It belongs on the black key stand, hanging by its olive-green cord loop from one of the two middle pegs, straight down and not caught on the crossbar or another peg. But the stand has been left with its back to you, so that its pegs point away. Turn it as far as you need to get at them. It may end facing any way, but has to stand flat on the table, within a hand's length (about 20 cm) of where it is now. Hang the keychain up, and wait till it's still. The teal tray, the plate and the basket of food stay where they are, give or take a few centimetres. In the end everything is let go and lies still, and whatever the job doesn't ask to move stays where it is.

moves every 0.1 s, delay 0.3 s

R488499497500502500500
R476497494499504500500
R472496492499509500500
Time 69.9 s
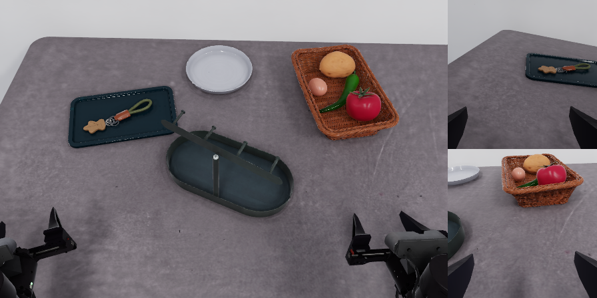C556 R569650316493531595600505506089 L412646314479525595597491524088

R474493493500512500500
R479489495502512502500
R477487497503512504500
R471489497502511503500
R467491497502510503500
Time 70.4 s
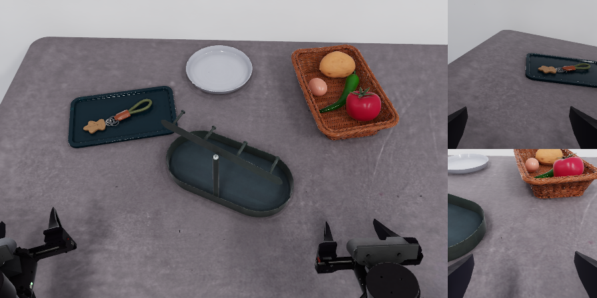C556 R555651313497536593600500503089 L412646314479525595597491524088

R481493498502508504500
R481495498501507503500
R473495499500507501500
R466496498500508500500
R481497498501506500500
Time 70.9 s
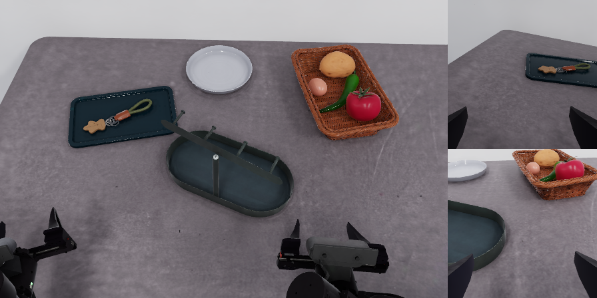C556 R542648312508535593600501491089 L412646314479525595597491524088

R482497500501506500500
R474496502501507499500
R467495502500507499500
R482497501501505499500
R482497503500505498500
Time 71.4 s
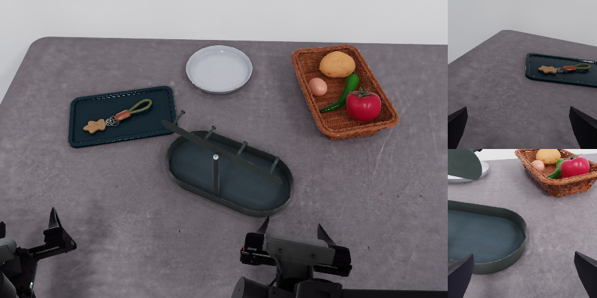C556 R527647312517537591598502482089 L412646314479525595597491524088

R474497506500506497500
R467497507500507498500
R482499503499504497500
R483500505499504497500
R475499509498506497500
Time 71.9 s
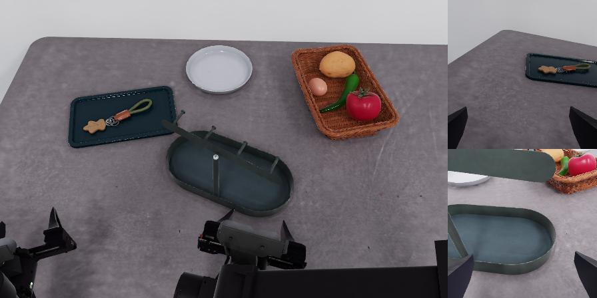C556 R512645314525537589596503472089 L412646314479525595597491524088

R473501511498507497500
R485501507498505496500
R489501507499502496500
R489500508499501496500
R488501509499501496500
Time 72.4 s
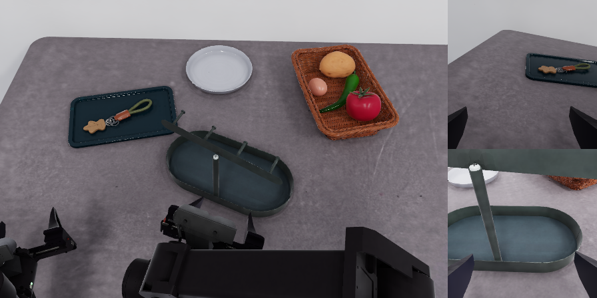C556 R499645319532539586593503464089 L412646314479525595597491524088

R491502507499500496500
R494502505499500496500
R495502504499500496500
R496502504499500496500
R496502503499500495500
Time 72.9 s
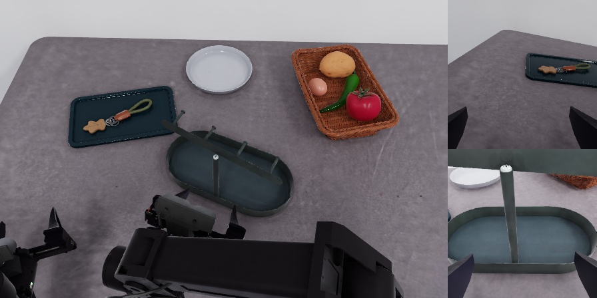C556 R493645323534539586592503462089 L412646314479525595597491524088

R496502503499500496500
R497502503499500496500
R499502502499500496500
R501503500499500496500
R503503499499500496500
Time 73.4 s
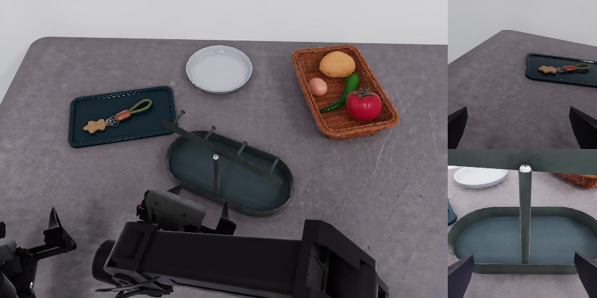C556 R489645325534539585592503461089 L412646314479525595597491524088

R503502499499500496500
R502502500499500496500
R502502500499500496500
R502502500
hold
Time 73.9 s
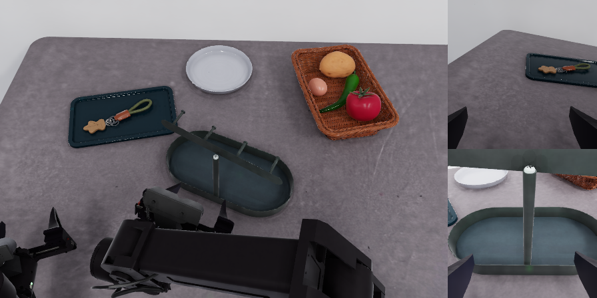C556 R489645325535539585592502461089 L412646314479525595597491524088

hold
hold
hold
hold
R504504507499499500485
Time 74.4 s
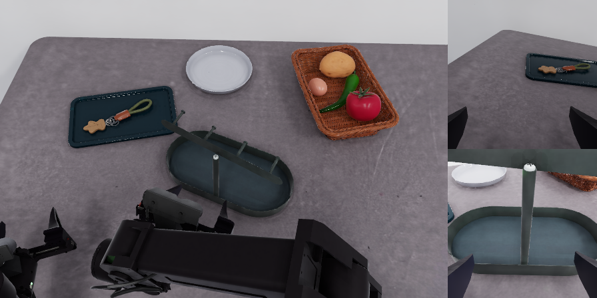C556 R489645325536539585592499461089 L412646314479525595597491524088

R508508514498499501485
R508508519498499502473
R506506518499499503479
R504505515499499502489
R501502508
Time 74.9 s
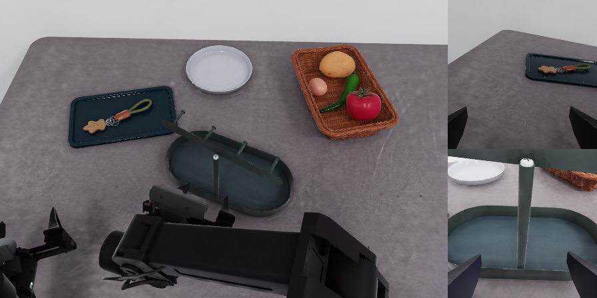C556 R492648328536540584592498461071 L412646314479525595597491524088

R501500507500499501481
R501500507500499502481
R502500509500499502489
R501500508
R501500507
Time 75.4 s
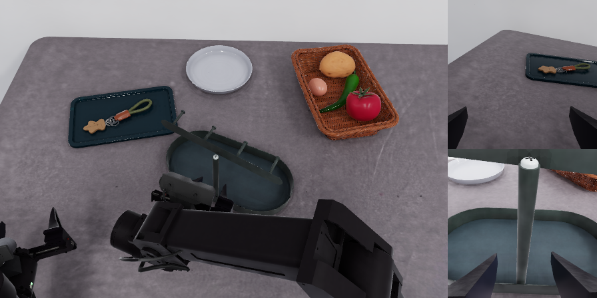C556 R494650334535541584592498462043 L412646314479525595597491524088

R501500507
R501500507
R500499504500500502463
R499498501500500502463
R499498500500500502478
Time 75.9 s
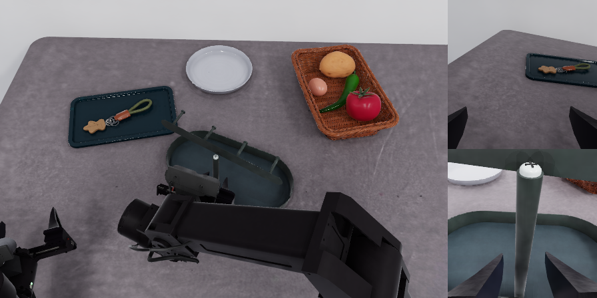C556 R496651338535542584593497463037 L412646314479525595597491524088

R499498500500500501489
R499498500500500501489
R499497500500500501489
R499498500
R499498500
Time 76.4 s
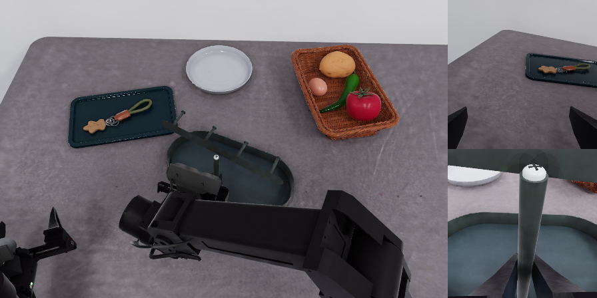C556 R496651339535542584593498462013 L412646314479525595597491524088

R499498500
R499498500
R499498500
R499498500
hold
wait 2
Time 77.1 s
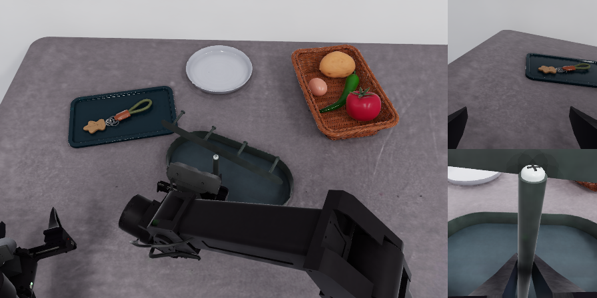C556 R496651338535543583593499462013 L412646314479525595597491524088

R500493500
R501488500
R502484500502495500490
R502481502503492499490
R502482504504486498490
R502486506505482499490
R501489508505480500490
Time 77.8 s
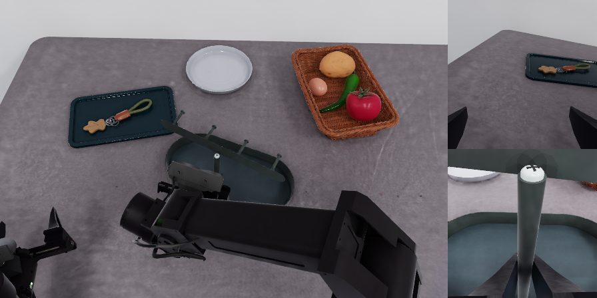C556 R496649337531546583594498466012 L412646314479525595597491524088

R499489509505479501490
R498489508505479502490
R497489507505479502490
R496489507504478503490
R496489506504478503490
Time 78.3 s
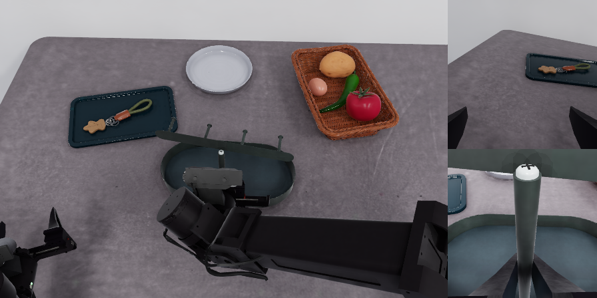C556 R498648338505546588600497497012 L412646314479525595597491524088

R495490505504477504490
R494489504504477504490
R493489504503476504490
R493489503503475504490
R493489502504475504490
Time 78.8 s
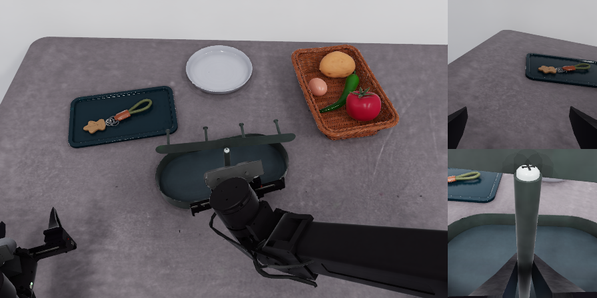C556 R500648339475547585595497530012 L412646314479525595597491524088

R493488501504475504490
R492487500504474505490
R492487499504474505490
R492486499504474505490
R493486499505474505490
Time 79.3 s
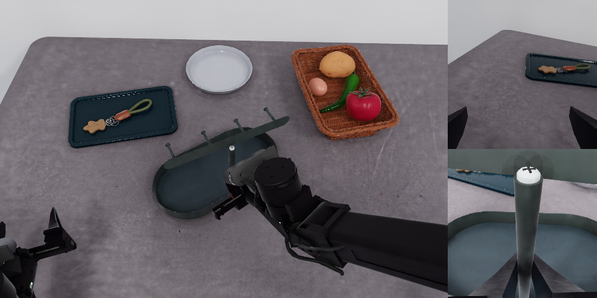C556 R501649340448549570580499560012 L412646314479525595597491524088

R493485499505473506490
R492485498505473506490
R492484497505472506490
R492484497504472506490
R493484496504472507490
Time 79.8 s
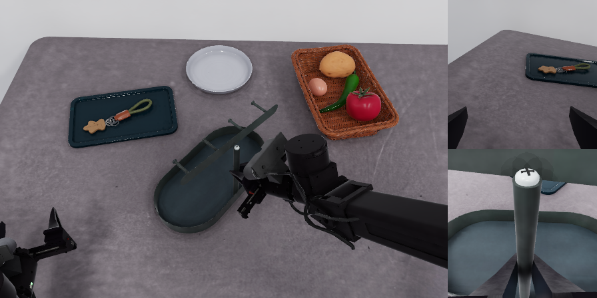C556 R502650340427550547556502583012 L412646314479525595597491524088

R494484495504472508490
R494484493503471508490
R495484492502470508490
R496485491501470509490
R497487490501471510490
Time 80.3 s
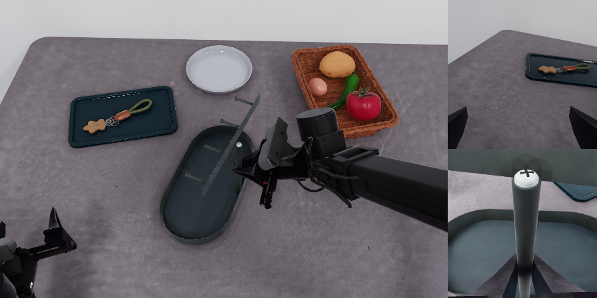C556 R503650341416550520524503597012 L412646314479525595597491524088

R497488489500472510490
R498489489499473510490
R499490490498477511490
R499491491497480511490
R497492493497488510490
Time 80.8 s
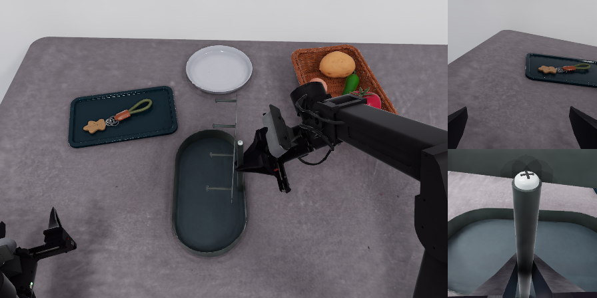C556 R504650340416551485484503599012 L412646314479525595597491524088

R496494494497496509490
R495494498497501509490
R494496500497502509490
R494498501497502508490
R495500501498501507490
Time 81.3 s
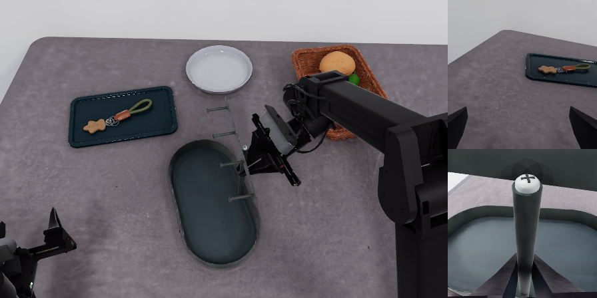C556 R505651338420549466462502592012 L412646314479525595597491524088

R495499500497501507490
R495499500497501506490
R495499500498501506490
R496499501498501506490
R496499500497501505490
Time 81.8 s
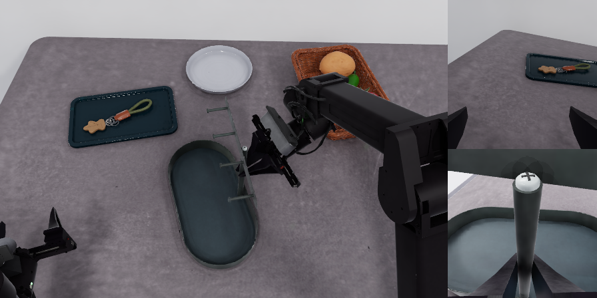C556 R505651338419547466462502593012 L412646314479525595597491524088

R496499500498501505490
R497499501498501504490
R498499500499501503490
hold
hold
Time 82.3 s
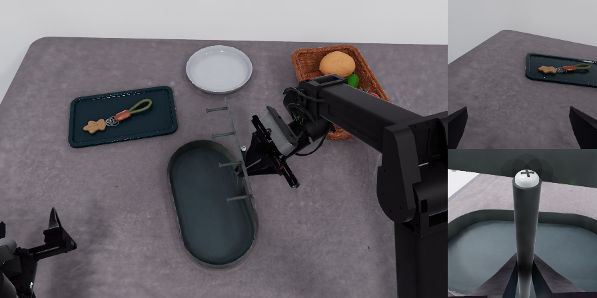C556 R504651337417545466463502593012 L412646314479525595597491524088

hold
hold
R500500500500500500519 L502498508497503502500
R500500500500500500519 L504497515495506503500
R502500500500500500523 L507488525495510505500
R505501500499500499511 L508480531496512506500
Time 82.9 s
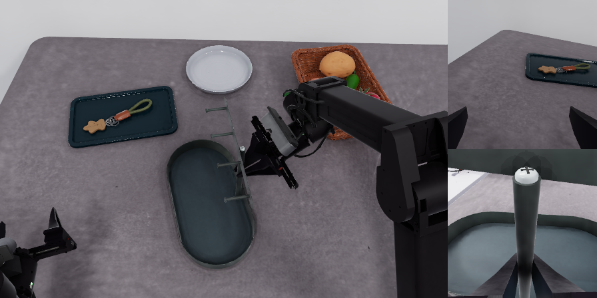C556 R504651338416542466463502593014 L412647315479527594597491524088

R508501501499500499518 L509480536494515508493
R510501503499500499514 L510483538493516508493
R515500505499503499522 L511487539492516509494
R520499506499505498516 L510489538491516509500
R524496509499509498520 L510492538490516509495
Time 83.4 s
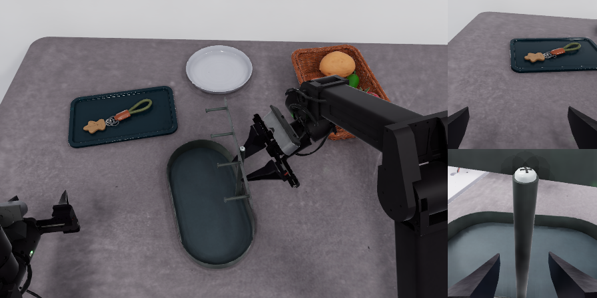C556 R505650339415542467463500593046 L415646326493541591600501508084

R526493510500510498514 L511495537489516508500
R528493511499512499518 L512499536488516508495
R528494511499512499512 L512501535488516508500
R517496507499508499507 L511503535487516508500
R506498503499503499500 L511504535487516507500
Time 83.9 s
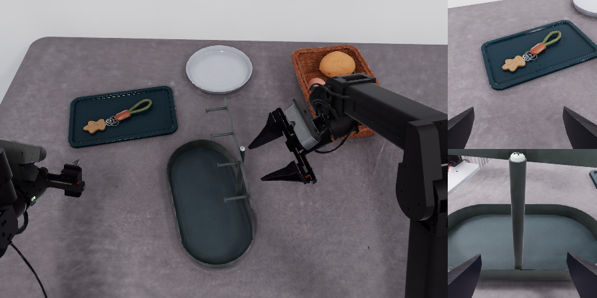C556 R515649343412542477475500597078 L419644345508557582598512482076

L511506534487516507494
L511509532487516507494
L511511532487517507494
L511513531487517507500
L511515530486516507500
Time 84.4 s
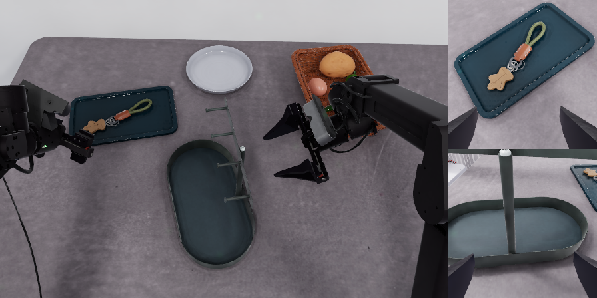C556 R520647345411542485483500599087 L423645362518573566589517457069

L511516529486516507500
L509518526486516507494
L507518522487514507494
L506516514490510505500
L505514510492507503500
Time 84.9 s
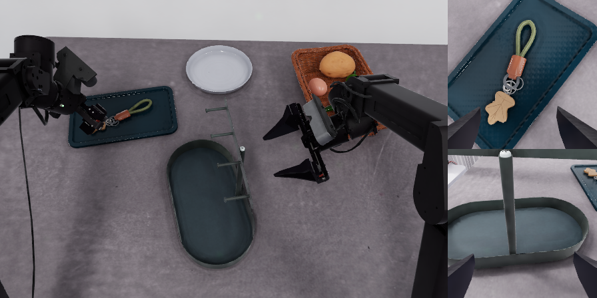C556 R520647345411542484483501599087 L428651379522587545573516434064

L504512510494505502500
L503512508495504501500
L504511506496504501500
L503509505497503501500
L503508505497503500500
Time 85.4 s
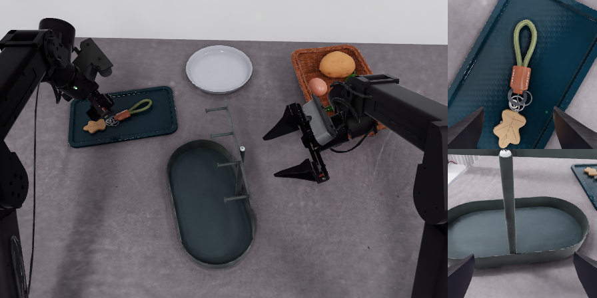C556 R520647345411543484483501599087 L429656388521593532563512423060

L503508505497503500500
L503509504496502500500
L504509503496502500500
L503508500497502500500
L502507498
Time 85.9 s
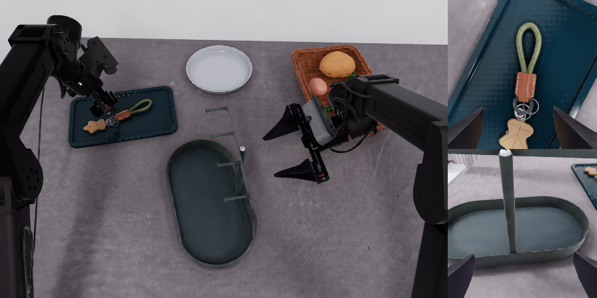C556 R520647345411543484483502599087 L430658391520594529560512421060

L501505499
L501505499
L501505499
L501505499
L501503499
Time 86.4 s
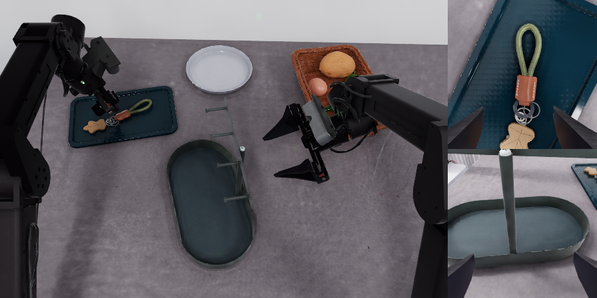C556 R520647345411543484483502599087 L431659392520594527559511420060

hold
hold
hold
hold
hold
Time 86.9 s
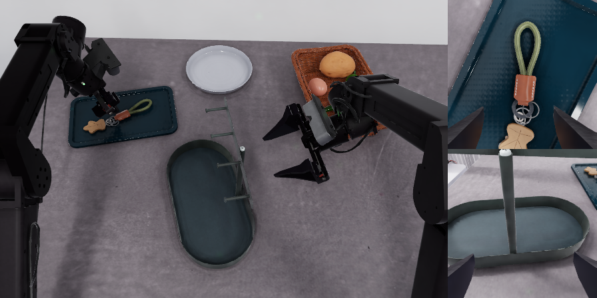C556 R520647345411543484483502599087 L431660392520594526559510420060

hold
L502512500499502501490
L504522501498504502490
L503519501498504502495
L502517501499503502500
L501513503
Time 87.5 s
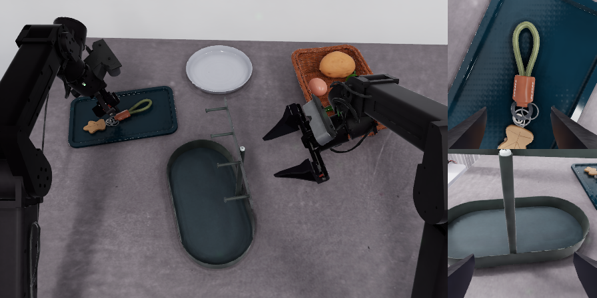C556 R520647345411543484483502599087 L431662392521595525557509418053

L502514504500501502500
L501512503
L500510502500501502494
L500508503501501502494
L500509503
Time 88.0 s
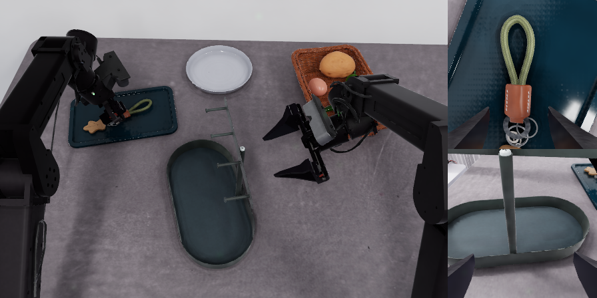C556 R520647345411543484483502599087 L433670392521595522554508416050

L500509502
L500509502
L500508502
L499506501500499501460
L499504500500499501460
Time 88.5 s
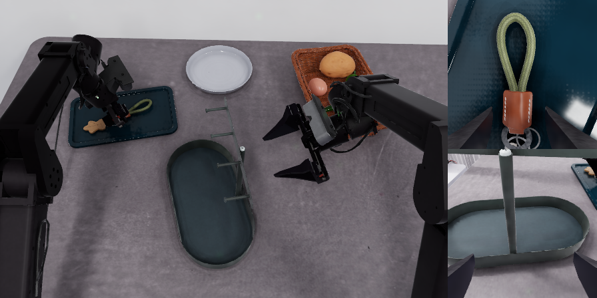C556 R520647345411543484483502599087 L434674393520595522553509415045

L498503500500499501472
L498503500499499501478
L498503500499499501478
L498503499499499501478
L498503499
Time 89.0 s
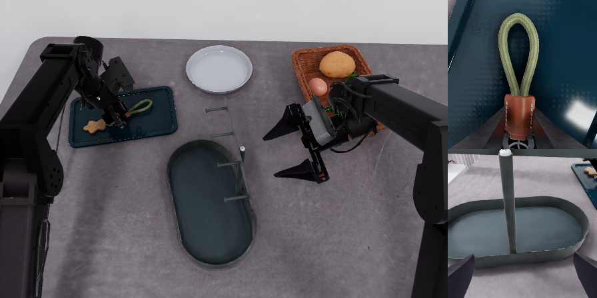C556 R520647345411543484483502599087 L434675394520595523552509415023

L498503499
L498503499
L498502500
L498502500
L498503499
L498502499
L498502500
L501491497500501499490
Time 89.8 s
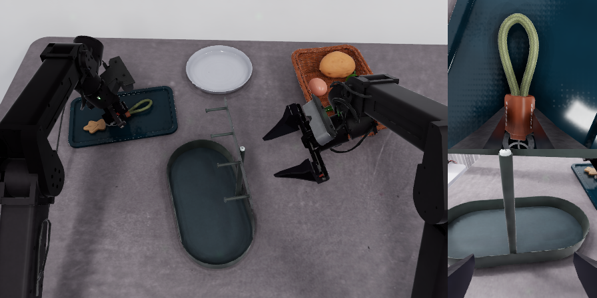C556 R520647345411543484483502599087 L434675394520595522553509415023

L503479494501501497490
L506469490503503491490
L510459490506505485490
L514455491509506481490
L516455487509507479490
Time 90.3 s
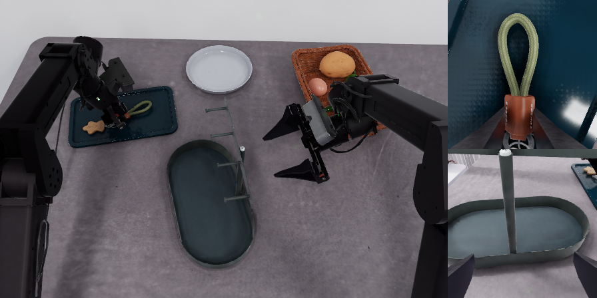C556 R520647345411543484483502599087 L434673391521595521553506415023

L520456484509508479490
L521457482510508479490
L523459479510508479490
L523461477510508478490
L523464476510507478490
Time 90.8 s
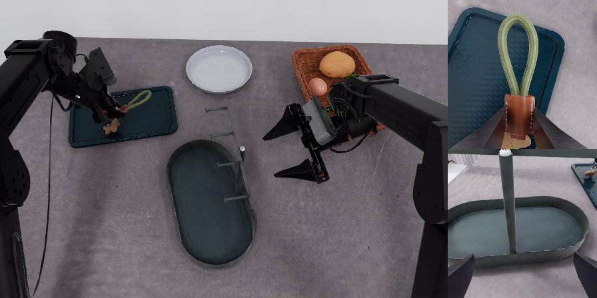C556 R520647345411543484483502599087 L440658383547584525548499412023

L523465476510507479490
L517472486508505485490
L518474485508505485490
L521476478508506483490
L517476484507505486490
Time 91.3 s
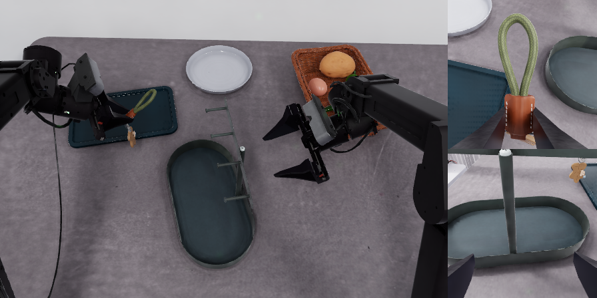C556 R520647345411543484483502599087 L449647371572564527539495408023

L520477483508506485490
L523478476509506482490
L519480482507505486490
L520480484508505485490
L524483478509506483490
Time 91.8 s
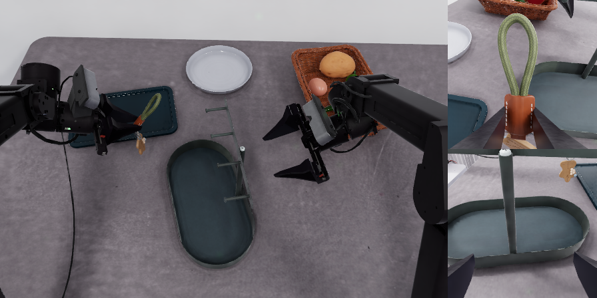C556 R520647345411543484483502599087 L456643361584547526533494406023

L520483483507506486490
L519483486508506486490
L521487483508506485490
L521488482507506486490
L517488488507505489490
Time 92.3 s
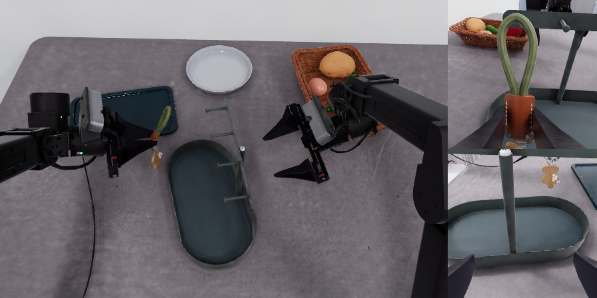C556 R520647345411543484483502599087 L465642352593527524527494404023

L514491491506504492490
L512493492505503494490
L510493493505503495490
L508494495505502496490
L507494495504502496490
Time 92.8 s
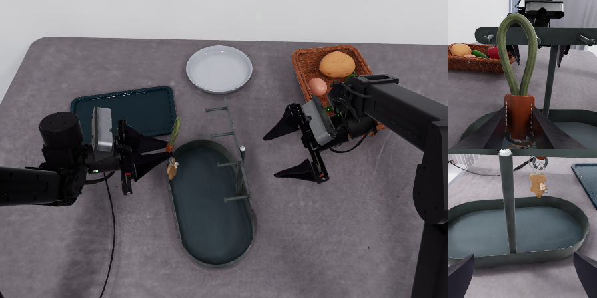C556 R520647345411543484483502599087 L473642346597510520521495402023

L507494496504502497490
L507495496504502497490
L506496496503502497490
L504495497503501498490
L502493499503501499490
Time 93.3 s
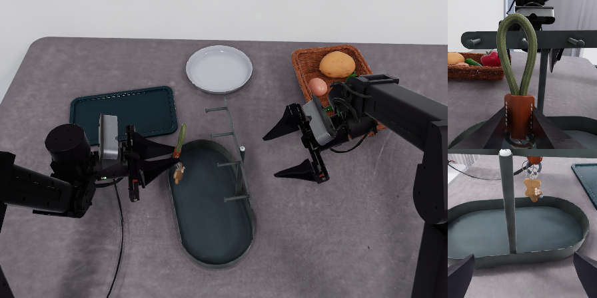C556 R520647345411543484483502599087 L477643343598504518518497402023

L501493500
L501494500
L501494500
L501494500
L500494500
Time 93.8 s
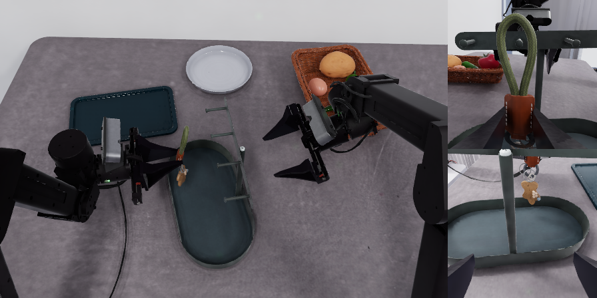C556 R520647345411543484483502599087 L478643342598502518518497402023

L500495500
L500497500
hold
hold
hold
L508506501
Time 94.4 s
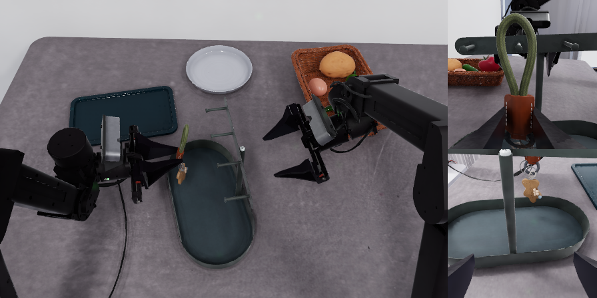C556 R520647345411543484483502599087 L478642342599501517517499401023

L516511502
L521513503
L521511505
L520506505
L517504504
L510503503
L508504503
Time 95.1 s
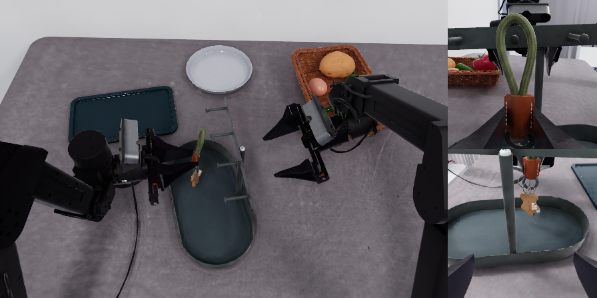C556 R520647345411543484483502599087 L486645343599501516516499401023

L508504503
L509504503
L508505503
L506507502
L504510502
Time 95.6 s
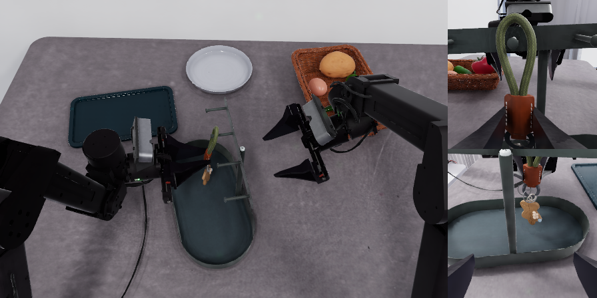C556 R520647345411543484483502599087 L492645344599501516516499401023

L503510502
L502506501
L501503501
L500503501
L500503501
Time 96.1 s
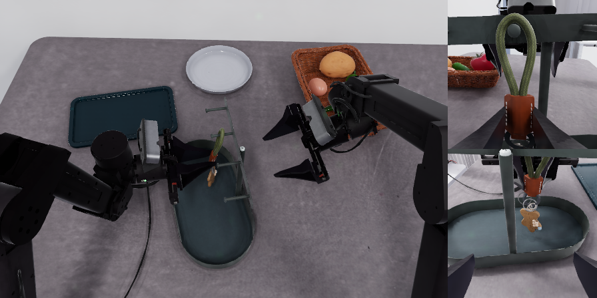C556 R520647345411543484483502599087 L494647344599501516516498401023

L500503501
L500503501
L500502501
hold
hold
hold
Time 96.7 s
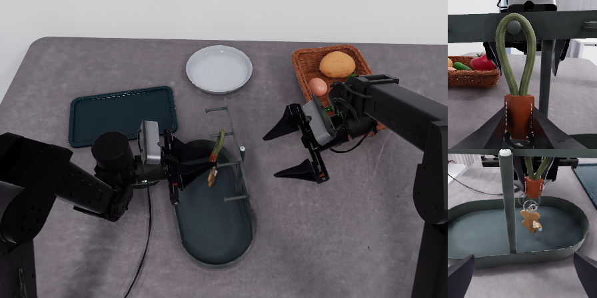C556 R520647345411543484483502599087 L494648344599501517517499401023

L500501500500500500514
L500500500500500500513
L500500500499500500510
hold
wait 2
L495499499500500500512
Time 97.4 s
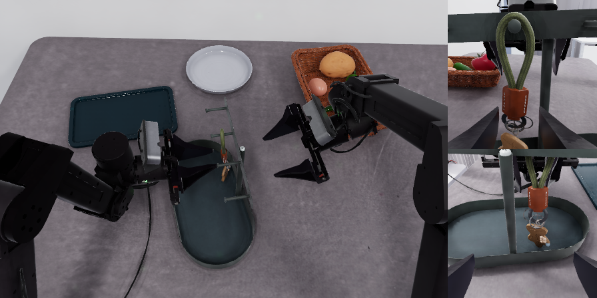C556 R520647345411543484483502599087 L494648345599501517517499401034

L490498498500500500512
L479497496500500500520
L471495495500500500515
L469489494501501500522
L473486494501501501516
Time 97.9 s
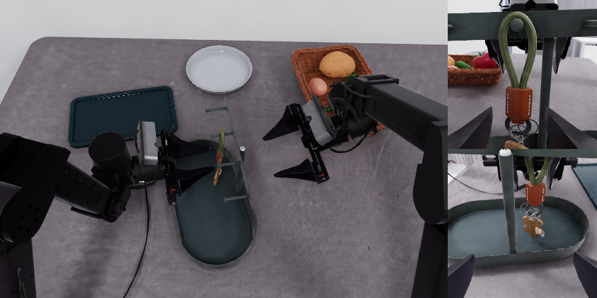C556 R520647345411543484483502599087 L492648344598502518518499402049

L478487494500501501508
L488495495
L490484496499501502514
L487470496499501504514
L490477497500501504507
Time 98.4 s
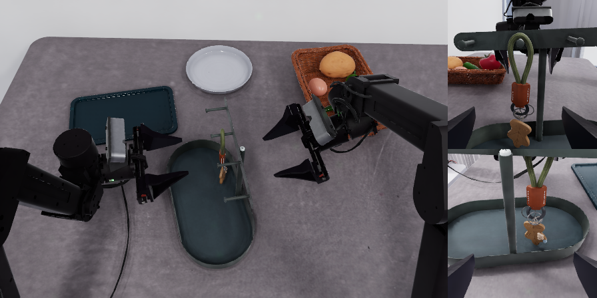C556 R520647345411543484483502599087 L479643343598502518518499402074

L496496498
L499504498
L499500498
L499499499
hold
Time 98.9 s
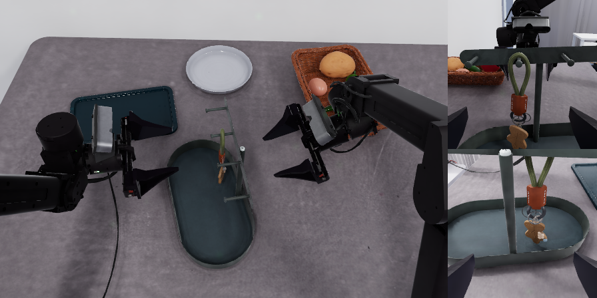C556 R520647345411543484483502599087 L476636342598507518518498402087

hold
hold
hold
hold
hold
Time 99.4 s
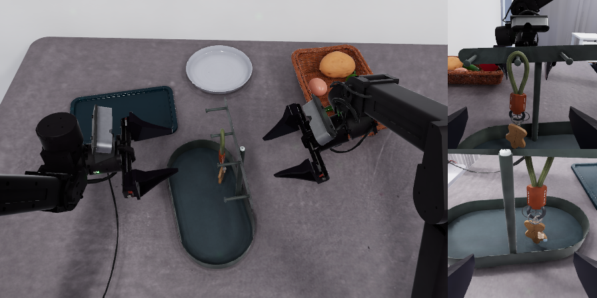C556 R520647345411543484483502599087 L476636342598507517517498402087

hold
hold
hold
hold
hold
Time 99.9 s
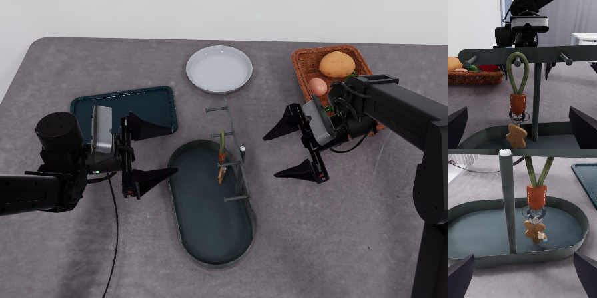C556 R520647345411543484483502599087 L476636342598507517517499401087

hold
hold
hold
hold
hold
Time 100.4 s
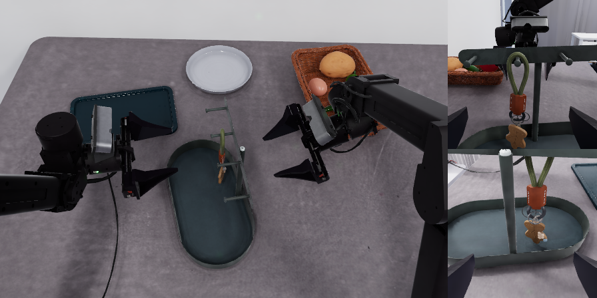C556 R520647345411543484483502599087 L476636342598507517517499401087

hold
hold
hold
hold
hold
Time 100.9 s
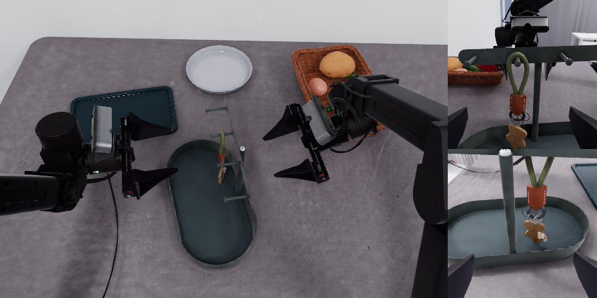C556 R520647345411543484483502599087 L476636342598507517517499401087

done
